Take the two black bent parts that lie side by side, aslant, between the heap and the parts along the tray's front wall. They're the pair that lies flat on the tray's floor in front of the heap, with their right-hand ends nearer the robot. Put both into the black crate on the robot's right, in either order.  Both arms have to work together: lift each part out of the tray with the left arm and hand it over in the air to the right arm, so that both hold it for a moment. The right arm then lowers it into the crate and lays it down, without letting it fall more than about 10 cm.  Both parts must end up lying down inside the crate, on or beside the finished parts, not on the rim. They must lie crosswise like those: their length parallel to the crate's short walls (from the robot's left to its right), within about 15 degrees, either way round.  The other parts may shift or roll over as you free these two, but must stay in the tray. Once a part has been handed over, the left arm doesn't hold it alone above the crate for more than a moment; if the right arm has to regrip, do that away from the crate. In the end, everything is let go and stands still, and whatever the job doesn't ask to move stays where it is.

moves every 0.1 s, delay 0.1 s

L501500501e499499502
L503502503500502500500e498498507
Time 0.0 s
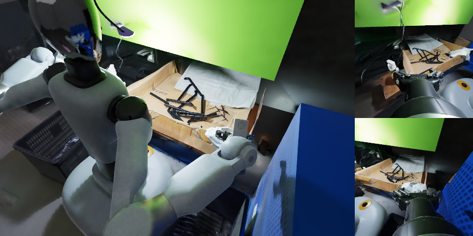C542 R563659404521556580597498476102e475623289 L379663535569558544554499416102e300633418

L507504506500504500500e495495515
L510507510499505501500e493491523
L513510513499507502500e492489531
L517512516499509502500e492487538
L520516517498510502500e494484545
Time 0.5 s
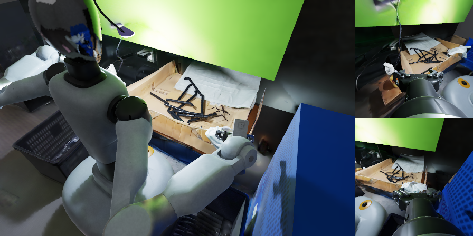C542 R563659404521556580597498476102e475623289 L385666540572559536545500411102e299629429

L524519518498511502500e496482550
L527523519498512503500e500481555
L530527519497513504500e505480561
L533530518497513505500e510479564
L535533517498514506500e517479566
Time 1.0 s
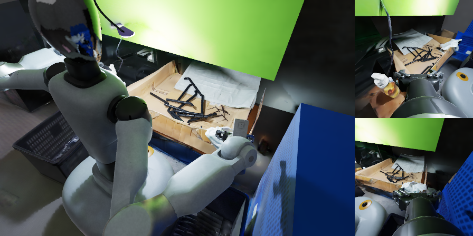C542 R563659404521556580597498476102e475623289 L401676549575564518524500403102e300620457

L537537515498515506500e524480568
L539540513498516507500e532481569
L539543511498516508500e539483567
L540544508499516508500e546485564
L541545505500517508500e552488560
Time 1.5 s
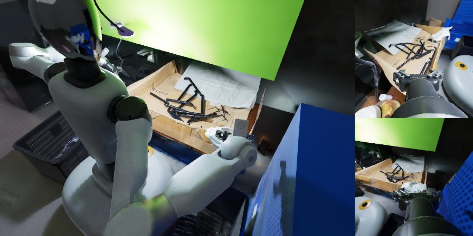C542 R563659404521556580597498476102e475623289 L422695555569572496495499400102e317611491

L540543505502517509500e559488555
L542542503502517508500e564492550
L541543499502518508500e568495543
L540542497503518508500e570498536
L540538495504518508500e570500529
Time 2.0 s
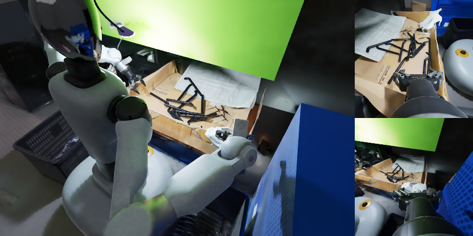C542 R563659404521556580597498476102e475623289 L445715555554581479462501407102e348608514

L540535493505518507500e569502521
L540531491505517506500e568503515
L539528489505517505500e565504509
L538524489505516504500e561506504
L536520488505515503500e556506500
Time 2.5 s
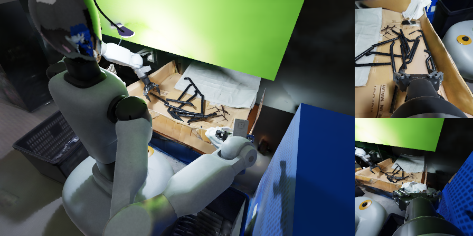C542 R563659404521556580597498476102e475623289 L467730549539588471435504424102e381609523

L534517488504514502500e550506497
L531514488504512502500e544507495
L525512489503510502500e536506494
L521508491503509501500e529505494
L514506494502506501500e520503495
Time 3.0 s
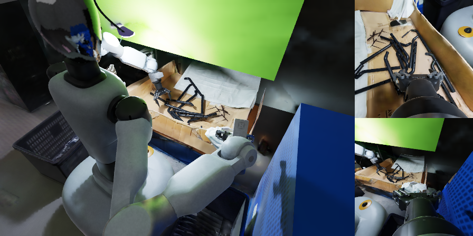C542 R563659404521556580597498476102e475623289 L483736542530590469420506440102e402611521

L508504496501504500500e512502497
L502503499e505501499
L499502500
hold
hold
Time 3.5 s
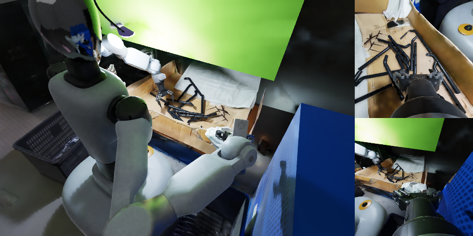C542 R563659404521556580597498476102e475623289 L485736541529591469418507443102e407612520

hold
L501505498500500500476
L503509497500500500476
L504512495500501501460
L504512495500501501471
L504512495500501500460
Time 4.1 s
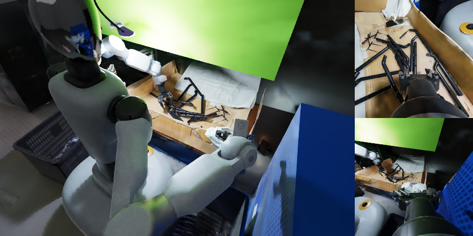C542 R563659404521556580597498476102e475623289 L486740540528591469418506443060e409615519

L503512496500501500473
L503512496500501500483
L504512496500501500495
L504512496
L504512496
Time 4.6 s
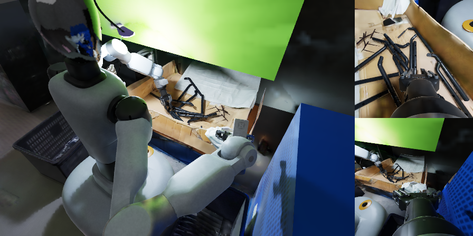C542 R563659404521556580597498476102e475623289 L488746537528591468417506444033e412619518

L504511497
L503511497
L504511496
L504511496e509506496
L502508497e508504496
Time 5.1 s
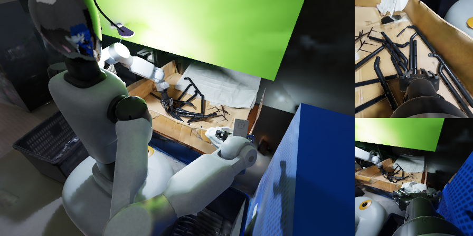C542 R563659404521556580597498476102e475623289 L490751535529590468417507444033e414623517

L499505500
L499502501501501500468
L500502500500501500468
L499502499500500500478
L500502499500500500481
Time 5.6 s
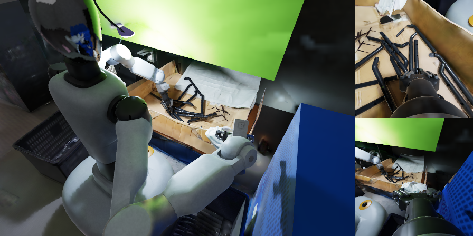C542 R563659404521556580597498476102e475623289 L490752535528591469417507445020e416624516

L499502499500500500481
L499502499500500501481
L496500497500497501490
L492497495500494500490
L489494493499493500490
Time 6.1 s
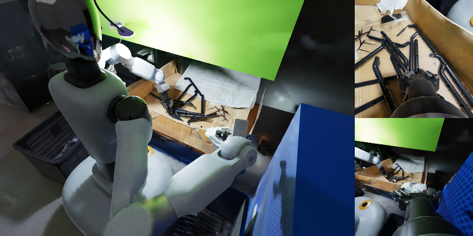C542 R563659404521556580597498476102e475623289 L489752535530591470419507441020e414622517

L491491494499494500490
L496488495500495500490
L497487497500496500490
L498486498
L499486500500498500490
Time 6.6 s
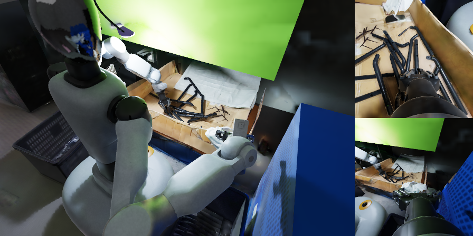C542 R563659404521556580597498476102e475623289 L486748532532591472424506435020e408614519

L500486501500497500490
L500485501
L500491501
L501495501
hold
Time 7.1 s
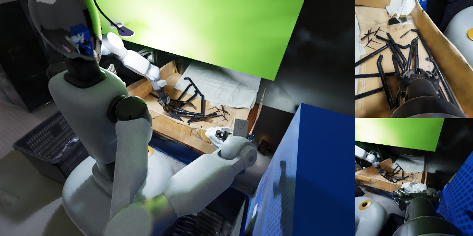C542 R563659404521556580597498476102e475623289 L486743532532591473426506433020e406610520

hold
L501498501
L501499501
L500499501
hold
L507495499500497498490e498497501
L524483495498492494490e495493501
L544465489496485489490e490487502
L558448486495479485490e486481502
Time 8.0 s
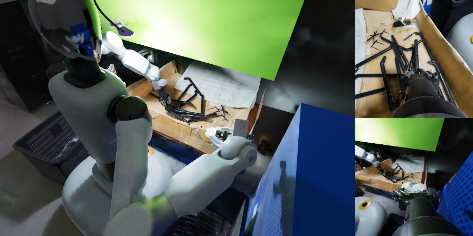C542 R563659404521556580597498476102e475623289 L495737531542587476436510424020e404607520

L561435481493477484490e483476502
L555428477491476486490e481475501
L544427474490477489490e479475500
L531430470491480492490e479476499
L518438468492483496490e480478498
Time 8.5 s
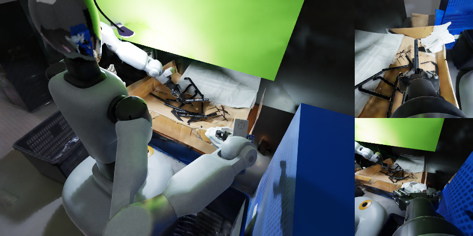C542 R563659404521556580597498476102e475623289 L520701521568573491481506402020e394596521

L508449467493488498490e482481498
L502462472495493499490e486486498
L499478482497496500490e491491499
L500489492e496496499
L500496498
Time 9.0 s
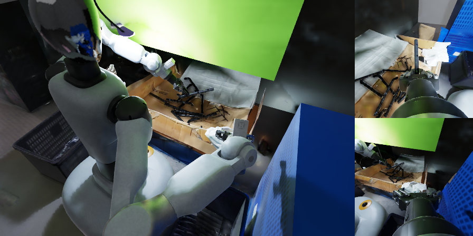C542 R563659404521556580597498476102e475623289 L521688512569572494492499400020e389590520

L500498501
L501498501
L501498501
L501498501
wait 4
R500501502e502500500
R500502507499497499500e509500501
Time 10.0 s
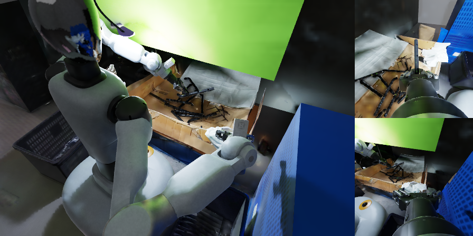C542 R563659404522556580597497476102e477622290 L521688512569572494492499400020e389590520

R500504515497494498500e521499502
R501506522496491497500e531498504
R501508529495489496500e539498507
R500510535494487495500e547497511
R498511542493484494500e554495516
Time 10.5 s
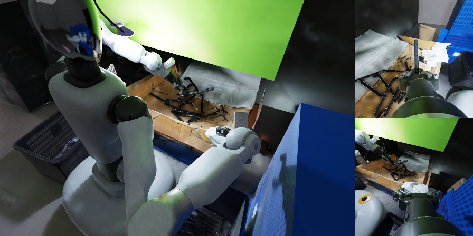C542 R563663415513562578599489492102e492621293 L521688512570572494492499400020e389590520

R497511546492482492500e559493522
R495511550491481491500e562491528
R493512553490480490500e563489535
R491512556490479488500e563486542
R488511558490478487500e560483549
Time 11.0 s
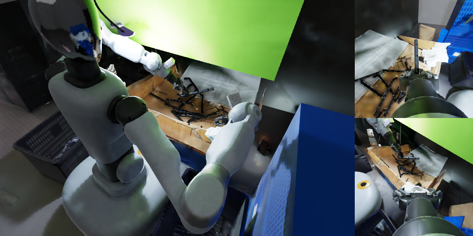C542 R561669440500573568592474528102e521616309 L521688512570572494492499400020e389590520

R485511559490477486500e557481556
R484510559490477484500e552479561
R482510557490477483500e545478566
R479508557491477483500e538475569
R479506555491478482500e530473571
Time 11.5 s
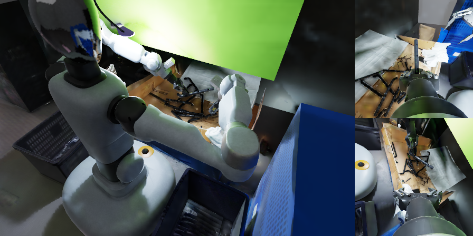C542 R553674469499584554563459566102e544606338 L521688512570572494492499400020e389590520

R478505553492479482500e522474571
R476504550493480482500e515475569
R476503546494481482500e508476566
R476502543494482483500e502477562
R477501538495484485500e498479557
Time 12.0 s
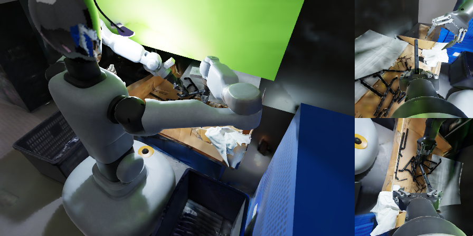C542 R542676494510589545521454586102e552594371 L521688512570572494492499400020e389590520

R479500534496486486500e494482550
R482500528497488488500e493485542
R484500523498490490500e493488533
R489500516498493493500e494492524
R493500509499496496500e496495514
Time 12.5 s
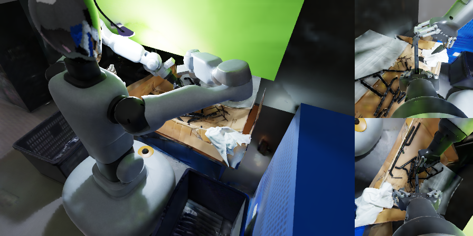C542 R533676507518588544495456590102e550587390 L521688512570572494492499400020e389590520

R498500504e498497506
hold
hold
hold
hold
R501504501500500500476
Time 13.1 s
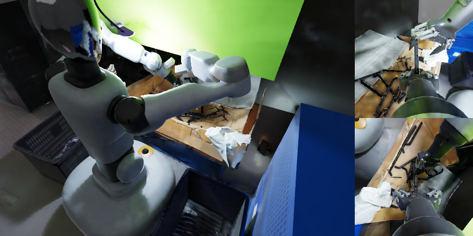C542 R532676508519588544493457590102e549586393 L521688512570572494492499400020e389590520

R502509503500500500476
R503513504499500500460
R503513504499500500471
R503512504500500500465
R502511503500500500478
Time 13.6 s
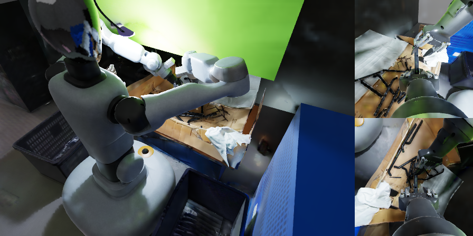C542 R533680510519588544493456590051e549588395 L521688512570572494492499400020e389590520

R501509502499500500487
R501507502
R502506502
R502506502
R501506502
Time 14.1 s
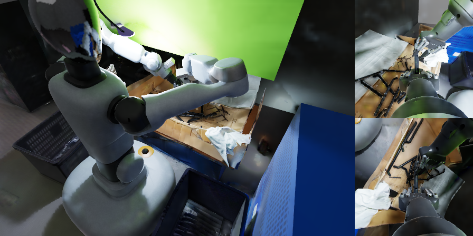C542 R534683511519588544493457590039e549589397 L521688512570572494492499400020e389590520

R501506502
R501505501500500500461
R501503500500500500461
R500502500500500500473
R500501500500500500481
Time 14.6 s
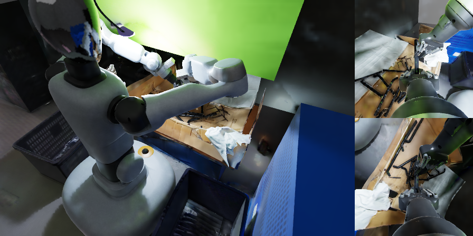C542 R534684512519588544493457590020e549590398 L521688513570572494492499400020e389590520

R500501500500500500481
R500501500500500500481
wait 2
L500500499500500500514
L499499499500500500513
L497497499500500500512
L495495501
L490491501
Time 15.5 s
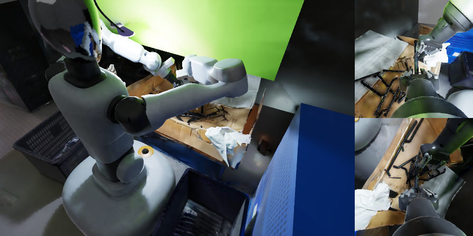C542 R534685512519588544493457590020e549590398 L520686512570571494492500400032e387589520

L487488501
L486489501
L487491501
L492496500
L497500500
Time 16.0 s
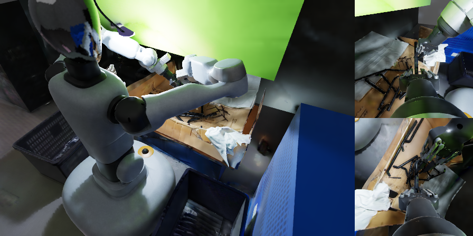C542 R534685512519588544493457590020e549590398 L515681513570571494492500400032e381586519

L498502500
L498502500
L498502500
L498503500
L498503501
L499502501
L499502501
L499502501
L499502501
L498502501
L499502500
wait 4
R503501498e501501498
R509501492499501501490e503501491
R519501482498503502490e505503481
R528501472498504503490e507504470
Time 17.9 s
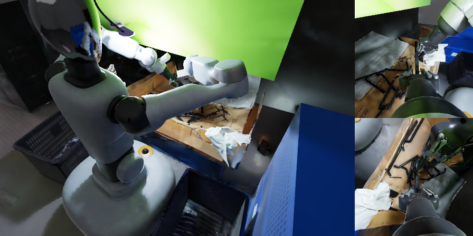C542 R537685509518589542495458591020e550591393 L515681513570572494492500400032e381586519

R535501463498505504490e508506460
R540502454497506505490e507508452
R542504445496506505490e505511446
R542505437496507506490e501513439
R540507429497508507490e497516433
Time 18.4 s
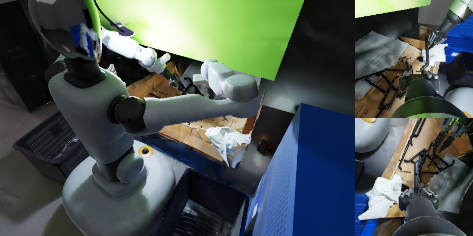C542 R556686485514593535507464593020e551596370 L515681513570572494492500400032e381586519

R537508422498508508490e491518429
R531511416497507509490e484521427
R525513412497507509490e477524428
R517514411498508509490e469527429
R509515410499508509490e462529431
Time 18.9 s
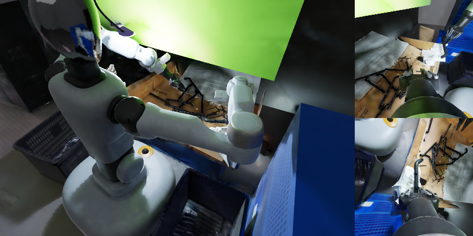C542 R571692442503596529523471593020e543606335 L515681513570572494492500400032e381586519

R500518412500507509490e455529435
R492521412500506509490e450529441
R483522418500506509490e446532448
R478522425501506508490e443532456
R473522432502505507490e441530463
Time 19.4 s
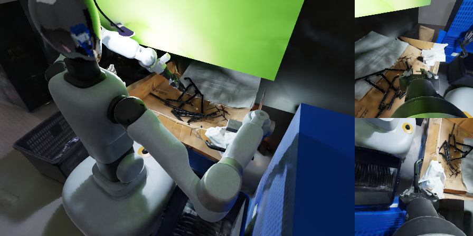C542 R567702400491595529536476590020e519621307 L515681513570572494492500400032e381586519

R469522438502505507490e441528470
R467521446501504507490e444525477
R467520454501503506490e448522484
R469518462502503504490e452519488
R471516469502503504490e457516492
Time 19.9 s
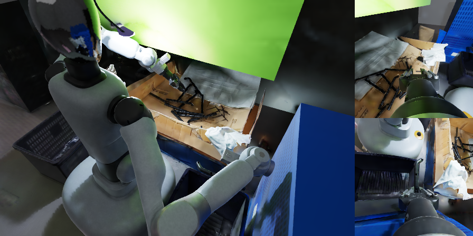C542 R551712373483593533544477587020e494633296 L515681513570572494492500400032e381586519

R475512476501502503490e466513495
R482509484501502502490e476509498
R489505491e486505499
R495502496e495502500
R498500499
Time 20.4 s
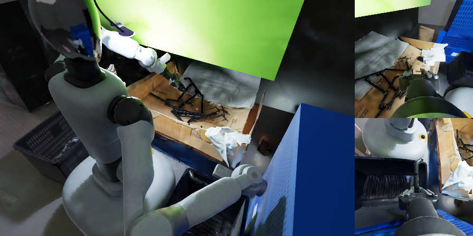C542 R544716366481592535547478585020e481637293 L515681513570572494492500400032e381586519

hold
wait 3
R501503499e500500500
R504512498500501498490e498502500
R507523497500503496490e493504500
R507533496501504494490e489507501
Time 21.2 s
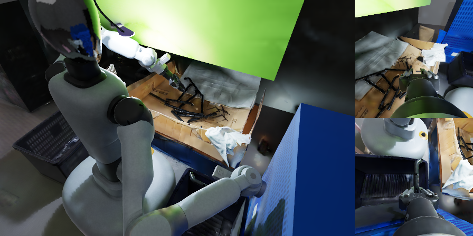C542 R546720365485593534547476585020e479638294 L515681513570572494492500400032e381586519

R505539496501503493490e486508501
R501543496502502493490e485509502
R497543499502501493490e485510502
R492542500502500494490e485510503
R489537503503498495490e487510503
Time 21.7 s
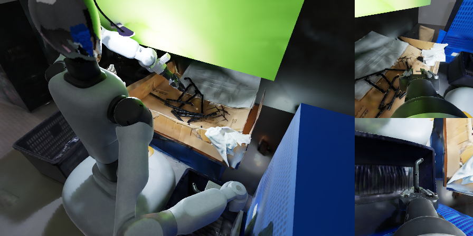C542 R548740363501593536545467583020e473642294 L515681513570572494492500400032e381586519

R487531504503497497490e489509503
R487524505502497498490e492507502
R491515505e495504502
R495506503e497502501
R499502502
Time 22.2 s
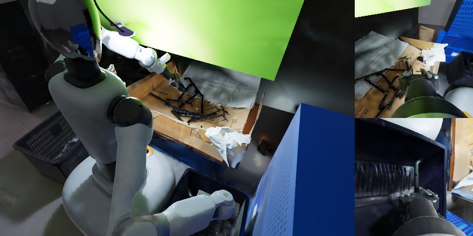C542 R544750364503592539540463584020e469645295 L515681513570572494492499400032e381586519

hold
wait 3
R500507501501501500490e500503501
R502523502502502500490e505510504
R503544501502503501490e512517509
R502561501501502502490e520523513
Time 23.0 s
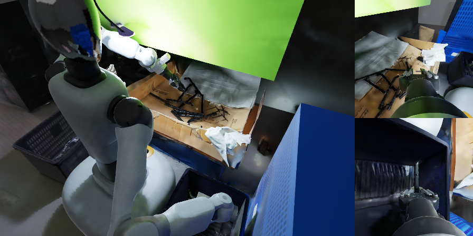C542 R545759364504591541542461582020e472649297 L515681513570572494492499400032e381586519

R500569500e525525516
R498569498e526524517
R497561495499498500490e524520516
R497548493498497499490e520515514
R499529495e514509509
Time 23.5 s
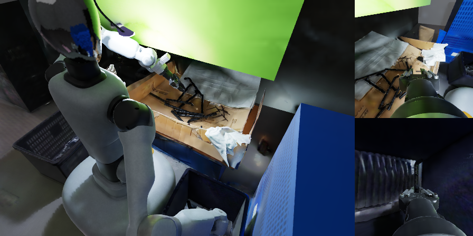C542 R544789363504591541541461583020e481658304 L515681513570572494492499400032e381586519

R500512498e507504504
R502503499
hold
hold
hold
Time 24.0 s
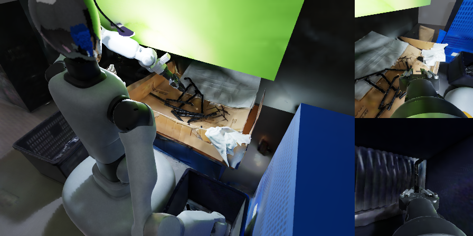C542 R544793362504592540540462583020e483660305 L515681513570572494492499400032e381586519

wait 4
R500500500499500500519
R500501500499500500519
R500500501500500500516e509495498
R500500501500500500505e509494498
R498501498
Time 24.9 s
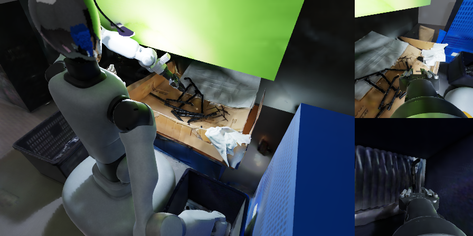C542 R545793363504592540540462583037e485659305 L515681513570572494492499400032e381586519

R497501499
R498501499
R498501499
R498500499
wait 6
R502498499e500499499
R505490497501503500500e497495496
R511477494502506500500e493490492
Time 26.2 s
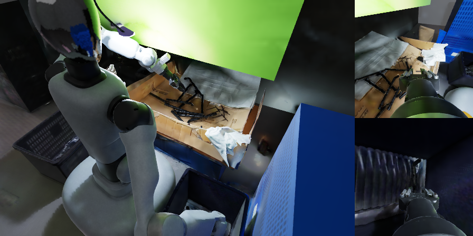C542 R545791362504592540542462583037e485657304 L515681513570572494492499400032e381586519

R516465491502507499500e489484487
R520453490502508499500e487478484
R521443488502509499500e485473482
R523432488503508498500e483468481
R522423489503507497500e482463481
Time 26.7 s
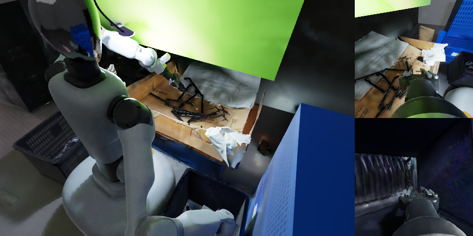C542 R554767358511590543554458573037e479646297 L515681513570572494492499400032e381586519

R518416493502504497500e483459482
R512412498e485456484
R506411504500498498500e487454487
R498414509499495498500e489453489
R489421513498493499500e490453492
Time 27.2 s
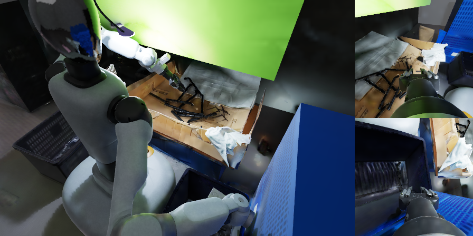C542 R559724359513588545554456571037e473626290 L515681513570572494492499400032e381586519

R482430517497491499500e493455495
R477440517496490500500e494459497
R474452516495490501500e496464499
R476464514495491500500e498470500
R480475511496493500500e498478501
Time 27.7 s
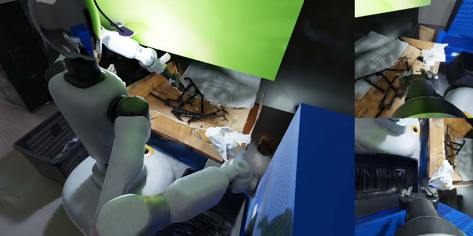C542 R547696368505591541543461581037e471608288 L515681513570572494492499400032e381586519

R487485505498496501500e499487501
R496494501e499494500
hold
hold
hold
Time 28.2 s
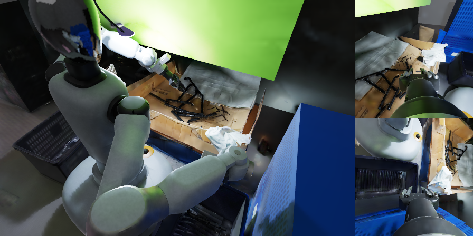C542 R544693369503592540541462583037e470603288 L515681513570572494492499400032e383587519

hold
L501504503501501500500e503501500
L506514511502503499500e511504501
L511529521503506499500e521509502
L511545530505509500500e531515503
L507557533507513501500e537521502
L499567532509518503500e541525500
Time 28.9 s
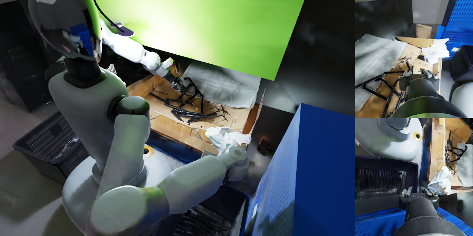C542 R544693369503592540541462583037e470603288 L520696521569571488476507403032e393592520

L489573527511523505500e544529498
L478574523512527508500e544531495
L468571518511528511500e541532492
L463563517511528513500e536530491
L463551515510525513500e530527490
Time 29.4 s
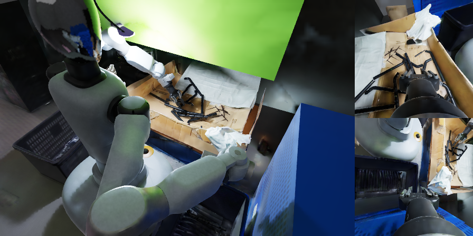C542 R544693369503592540540462583037e470603288 L508731527547583471431515430032e412604518

L470536513507519510500e523521491
L481520510504512506500e514513494
L491509507502504503500e505506498
L498502504
hold
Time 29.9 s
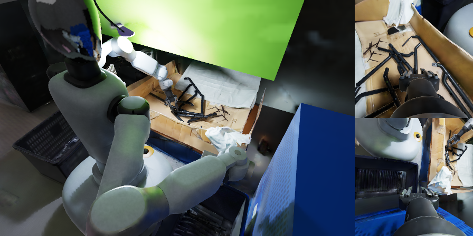C542 R544693369503592540540462583037e470603288 L500741531533589470418512445032e421612515

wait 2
L501505499
L502509498499500502500
L503512496498501503500
L505511497499500502500
L505511497499500501500
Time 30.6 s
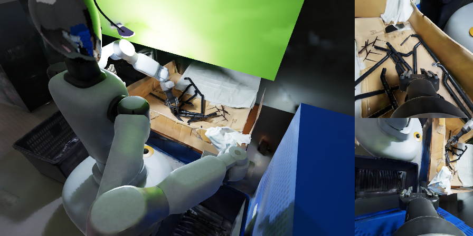C542 R544693369503592540541462583037e470603288 L500745529530590468417508445032e422617514

L505511496e501517498
L505511496e500516498
L505510496
L503510498
L504510497
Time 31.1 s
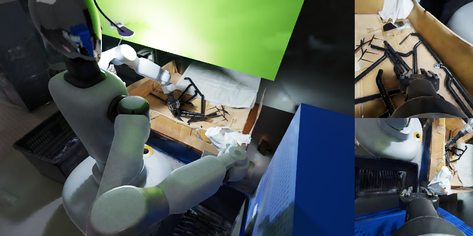C542 R544693369503592540541462583037e470603288 L502751527529590467417507445032e424623512

L503507498
L502504499
L502501500500500500468
L502501500500500500468
L501501499500500500479
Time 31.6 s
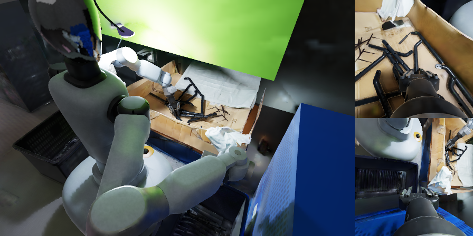C542 R544693369503592540541462583037e470603288 L503753527529590467417507445020e425625512

L500501499500500500482
L500501499500500500482
L500501499500500500482
L500496499500499500490
L500491499
L499487500500498500490e490490507
L501485504e489489507
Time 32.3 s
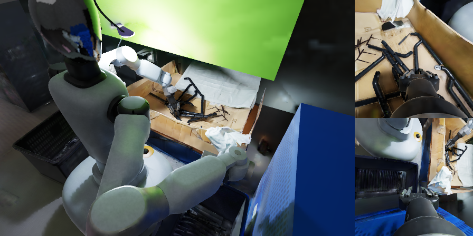C542 R544693369503592540541462583037e470603288 L502751526529590468417506444020e424623512

L503484501499497499490
L502484500
L501484502500498499490
L502484502
L502489501
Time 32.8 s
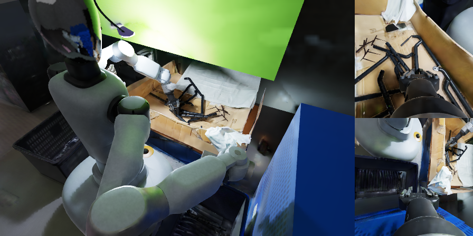C542 R544693369503592540541462583037e470603288 L502745526530590468419506441020e421618515

L502494501
L501497502
L501497503
L501497503
L501497503
L501497503
L502498502
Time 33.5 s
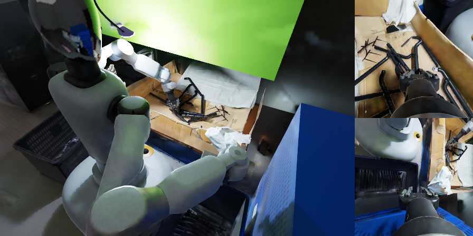C542 R544693369503592540540462583037e470603288 L502744526530590468419506441020e420616515

L501498501
hold
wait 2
L505496499499497499490e498497501
L516487496498492495490e493492503
L528473493496485491490e486484507
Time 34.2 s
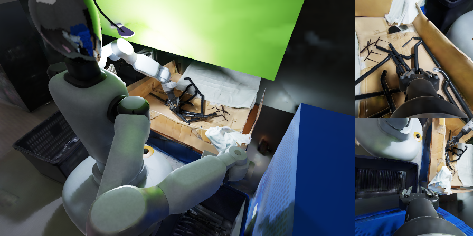C542 R544693369503592540540462583037e470603288 L506741526535588469423508436020e418614516

L536458490493479488490e479477509
L539445489492476487490e474473509
L535437487491474488490e470470509
L527432484491475490490e467469507
L516434480491477493490e465470505
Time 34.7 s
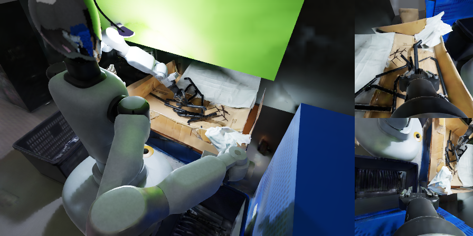C542 R544693369503592540540462583037e470603288 L523714524564575482463510408020e405602519

L506438476491480496490e465472503
L496446472493484498490e468476501
L491455473495489500490e471480500
L489468475496493501490e478486499
L493480483498496500490e487491499
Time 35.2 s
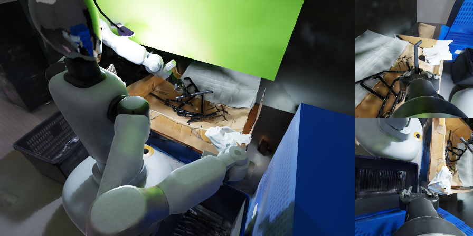C542 R544693369503592540540462583037e470603288 L522690515570572494491500400020e391591520

L496492491e495496499
L499499497
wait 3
R501500502e502501500
R504501509e509503500
R508502520501498500500e520506501
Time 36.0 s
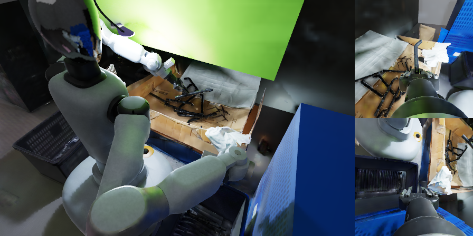C542 R546693371503592540540462583037e475605289 L521688512570571494492500400020e389590520

R510503531503497500500e531509502
R513504539503497501500e540510505
R515504548503496501500e549512509
R516504557503494501500e557513514
R514502564503494500500e561513520
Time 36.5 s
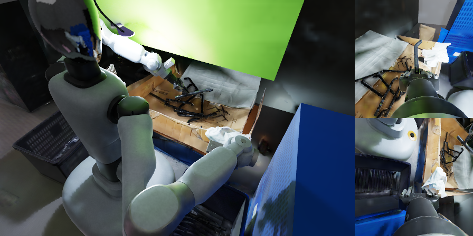C542 R553695394500590544536459584037e496609295 L521688512570571494492500400020e389590520

R513500571503494500500e564511527
R509498576503493500500e567509534
R507497580502493499500e568505543
R503494582501493498500e566501551
R497492584500493497500e562497558
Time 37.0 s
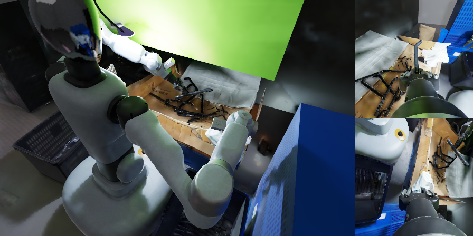C542 R557694428497588547528456585037e524611311 L521688512570571494492500400020e389590520

R493489584499493496500e557493564
R488487582499492495500e550489570
R484486579499492494500e542484573
R483483575498493492500e534478574
R479483572498494491500e525476575
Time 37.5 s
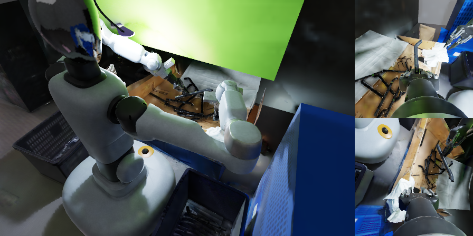C542 R550687471502590544512456589037e548604348 L521688512570571494492500400020e389590520

R476483566498494491500e517474573
R475484559499495491500e509474568
R476484553499496491500e502474563
R476486546499496491500e497475557
R478486539499496491500e494477550
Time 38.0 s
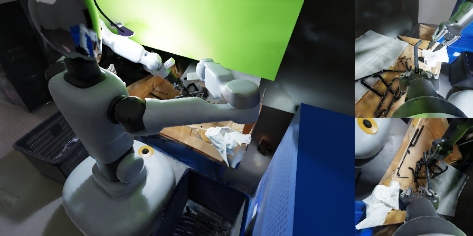C542 R540680497512589543500456590037e552594376 L521688512570571494492500400020e389590520

R480488532500497492500e492480542
R483491525500498494500e491483533
R488494517500498495500e493487524
R494496510500499497500e495492515
R497498504e498497507
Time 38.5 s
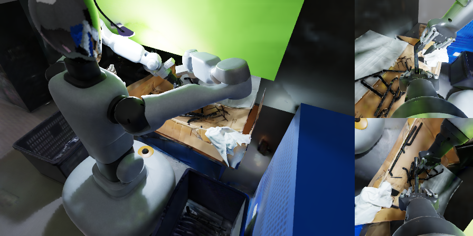C542 R532676508519588544493456590037e549587392 L521688512570571494492500400020e389590520

hold
hold
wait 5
R501505502
R502509504
R503512505
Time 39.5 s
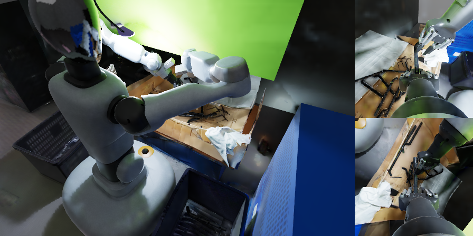C542 R533677509519588544493456590037e549587394 L521688512570571494492500400020e389590520

R503513504
R503513503
R502512503
R502510502
R502508502
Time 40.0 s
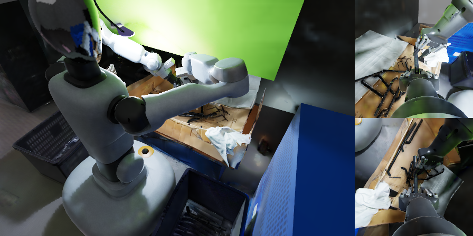C542 R534681511519588544493456590037e549589396 L521688512570571494492500400020e389590520

R502507501
R501507501
R501507501
R501506502
R501505501499500500463
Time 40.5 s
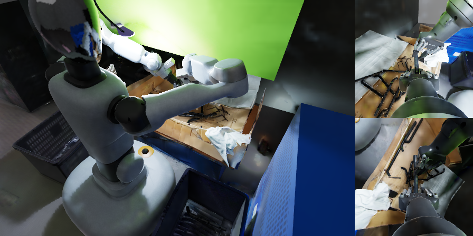C542 R534683512519588544493456590037e549590397 L521688512570571494492500400020e389590520

R501504500499500500463
R501503499500500500474
R501502500500500500481
R501502500500500500481
R501502499500500500481
R501502499
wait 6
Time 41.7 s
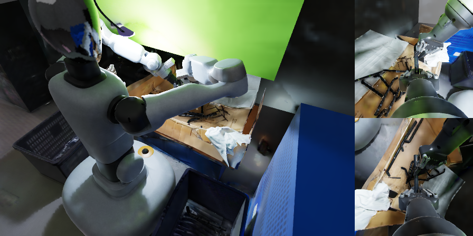C542 R534684512519588544493457590020e549590398 L521688513570572495492500400020e389590520

L499499499500501500514
L499498499500501500514
L497495500500500500512
R500497502 L495494505
R499497502 L490491506
R499498501 L487488506
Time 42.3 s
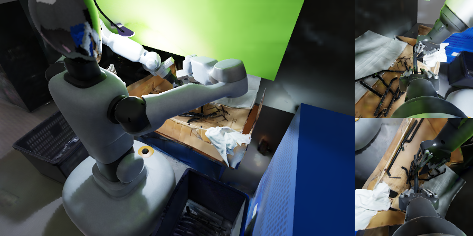C542 R535685512519588543493457590020e549591398 L519686511570571493491499400032e386588520

R498498501 L487487506
R498498501 L488489506
R498498501 L492495505
R498498501 L496499505
R498498501 L498502504
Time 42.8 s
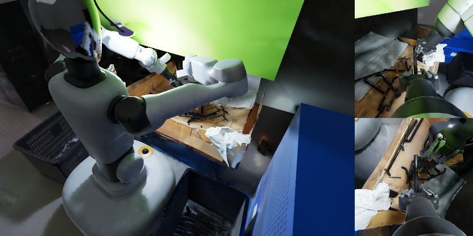C542 R535685512519588543493457590020e549590398 L515681512570571493491499400032e381586519

R498498501 L498501505
R499498501 L498501505
L498501505
L498501505
L498501506
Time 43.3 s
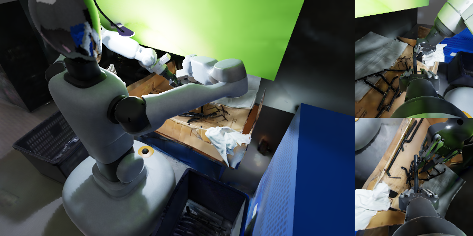C542 R534685512519588544493457590020e549590398 L515681512570571493491499400032e381586519

L499501504
L500501503
L500501503
L500501503
L500500503
L500501502
hold
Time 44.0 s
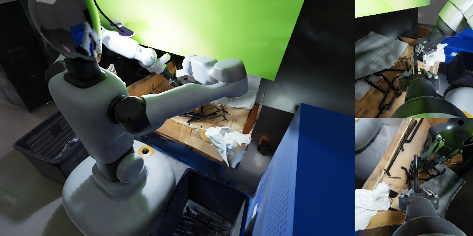C542 R534685512519588544493457590020e549591397 L515681513570572494491500400032e381586519

hold
R502500498e501500498
R510501491499501501490e503501490
R521502480498503502490e506504478
R532503468498505503490e508506466
R539503458497505505490e508508455
R544505447496506506490e507510446
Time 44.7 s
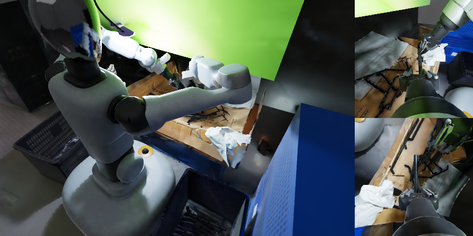C542 R545685501516590540499460592020e551593384 L515681513570572494492500400032e381586519

R547507438497508506490e504513439
R545509428497508507490e499515432
R541512418496508509490e493518427
R537513412496508509490e486522424
R530515407497508509490e478525422
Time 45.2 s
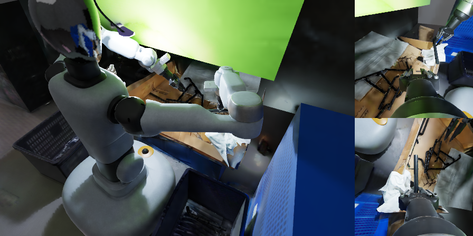C542 R566690464508595532515468593020e549601352 L515681513570572494492500400032e381586519

R521517404498508510490e469526423
R512519402499508510490e461528425
R502521403499508510490e454529430
R492523405499508510490e447529437
R483524411500507509490e442531444
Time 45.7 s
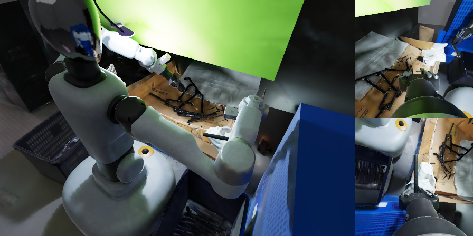C542 R570700411494596529532475591020e527616315 L515681513570572494492500400032e381586519

R476524418502506509490e439530452
R470524425502505508490e438528460
R467523433501505507490e439526469
R465521444501505507490e443523477
R466519453502504506490e448520483
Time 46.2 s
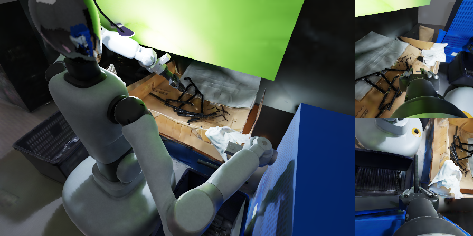C542 R557710379485594531541477588020e502627298 L515681513570572494492500400032e381586519

R468517461502503505490e453516488
R472515470501503504490e462513492
R479511480501502503490e472509496
R487506489e483506498
R494503496e492502499
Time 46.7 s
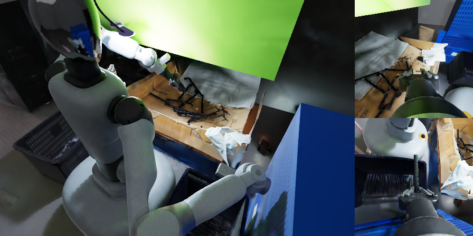C542 R546716365481592534546478586020e485633293 L515681513570572494492500400032e381586519

R497502500
R498501500
R498501500
R498501500
R498501500
R498501500
R498501500
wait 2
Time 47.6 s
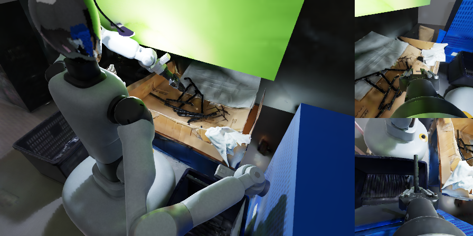C542 R545716365481592534546478586020e484634293 L515681513570572494492500400032e381586519

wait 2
R501503499500501499490e498500500
R503510497500502498490e496501499
R505520494500503497490e493501499
R507529491500504495490e490502499
R505536488501504494490e487502498
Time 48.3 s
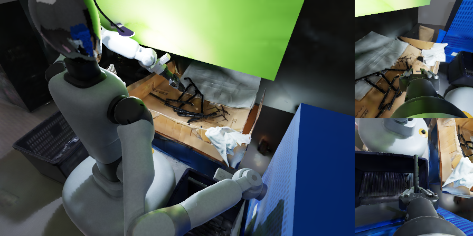C542 R548723363488593535548475584020e481634293 L515681513570572494492500400032e381586519

R501539487501503493490e485502498
R497541485501502493490e484502498
R492539487501501494490e484502499
R487537488501500495490e485502499
R484532491502498496490e487501499
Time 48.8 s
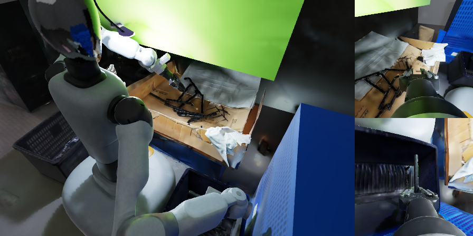C542 R548742357502593537545466583020e474635292 L515681513570572494492500400032e381586519

R483526493502497497490e489501500
R485520495501498498490e491501500
R489512498e495501500
R495505499e498500500
hold
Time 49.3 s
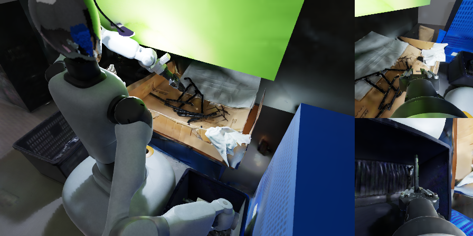C542 R542750356504592539541463583020e470637292 L515681513570572494492500400032e381586519

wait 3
R501506499501500500490e502503501
R502523497502501500490e506511504
R501545496502503501490e512520508
R498561494501503501490e517528511
R495569493e521531514
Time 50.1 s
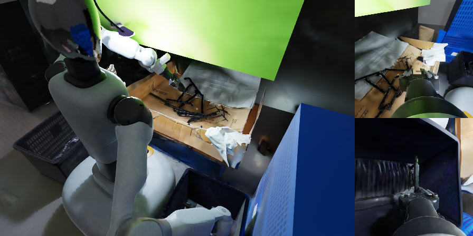C542 R543766353505591541543461581020e474642294 L515681513570572494492500400032e381586519

R492569492499500501490e523530516
R492561491499498501490e523527516
R493547492498497501490e519522514
R497529494e513514510
R500512499e506506505
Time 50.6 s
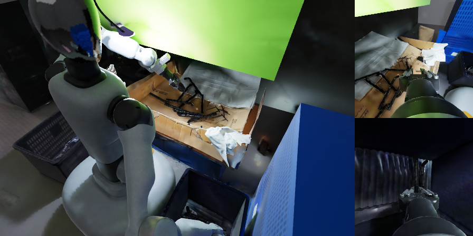C542 R539792349503592539542463583020e481653300 L515681513570572494492500400032e381586519

R502503500
R502500501
R503499502
R502499501
hold
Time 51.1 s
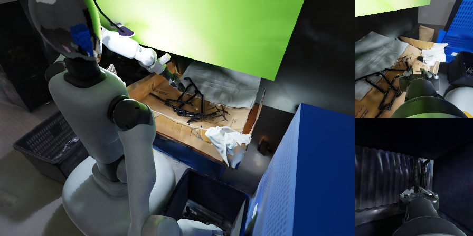C542 R539793349503592539542463583020e482654301 L515681513570572494492500400032e381586519

hold
hold
R501500501500499499519
R501501501500499499519
R500501501500500500517e509495499
R500501500500500500506e509495499
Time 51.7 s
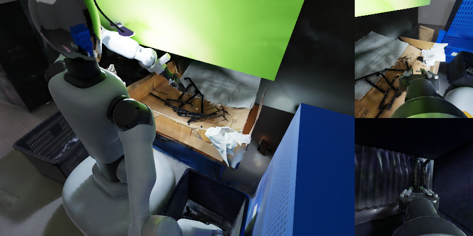C542 R540793350504592540541462583037e483654301 L515681513570572494492500400032e381586519

R498501498
R497501497
R499501498
hold
hold
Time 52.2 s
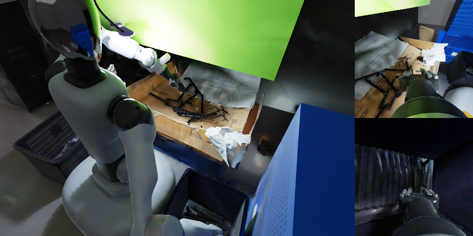C542 R539793349504592540541462583038e484652301 L515681513570572494492500400032e381586519

hold
R501496500500501500500e499498499
R503485501501503501500e495493495
R507469500502505501500e488485489
R509454500502506500500e483476485
R510440500502506499500e479468482
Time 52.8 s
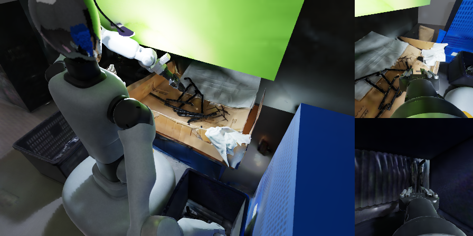C542 R542782350505591541547462580038e481646297 L515681513570572494492500400032e381586519

R511428501502504499500e477462482
R509419502e478457483
R506415504500499498500e479453485
R500417507499496498500e482452488
R494425508498494499500e485455492
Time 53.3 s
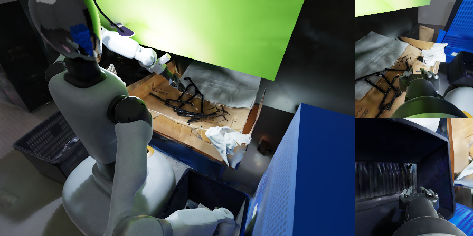C542 R544741353506590542547460578038e471626290 L515681513570572494492500400032e381586519

R491437509497493499500e489461495
R490453507497493499500e492469497
R492471505498495500500e495481499
R497488501e498492500
R500497499
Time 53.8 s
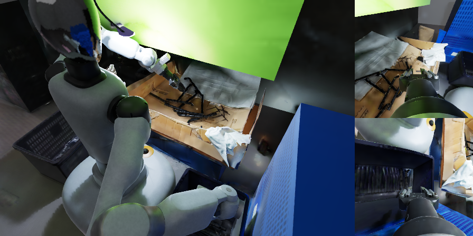C542 R541724356503592540541462583038e468614288 L515681513570572494492500400032e381586519

hold
hold
hold
hold
hold
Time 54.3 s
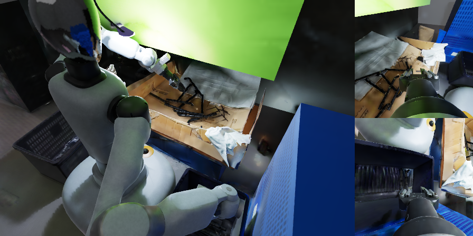C542 R541724356503592540541462583038e468614288 L515681513570572494492500400032e381586519

hold
hold
hold
hold
hold
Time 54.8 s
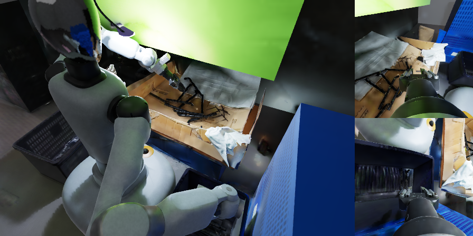C542 R541724356503592540541462583038e468614288 L515681513570572494492500400032e381586519

hold
hold
hold
hold
hold
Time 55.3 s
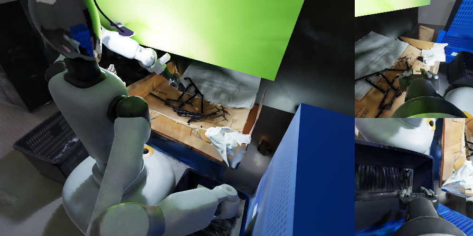C542 R541724356503592540541462583038e468614288 L515681513570572494492500400032e381586519

done
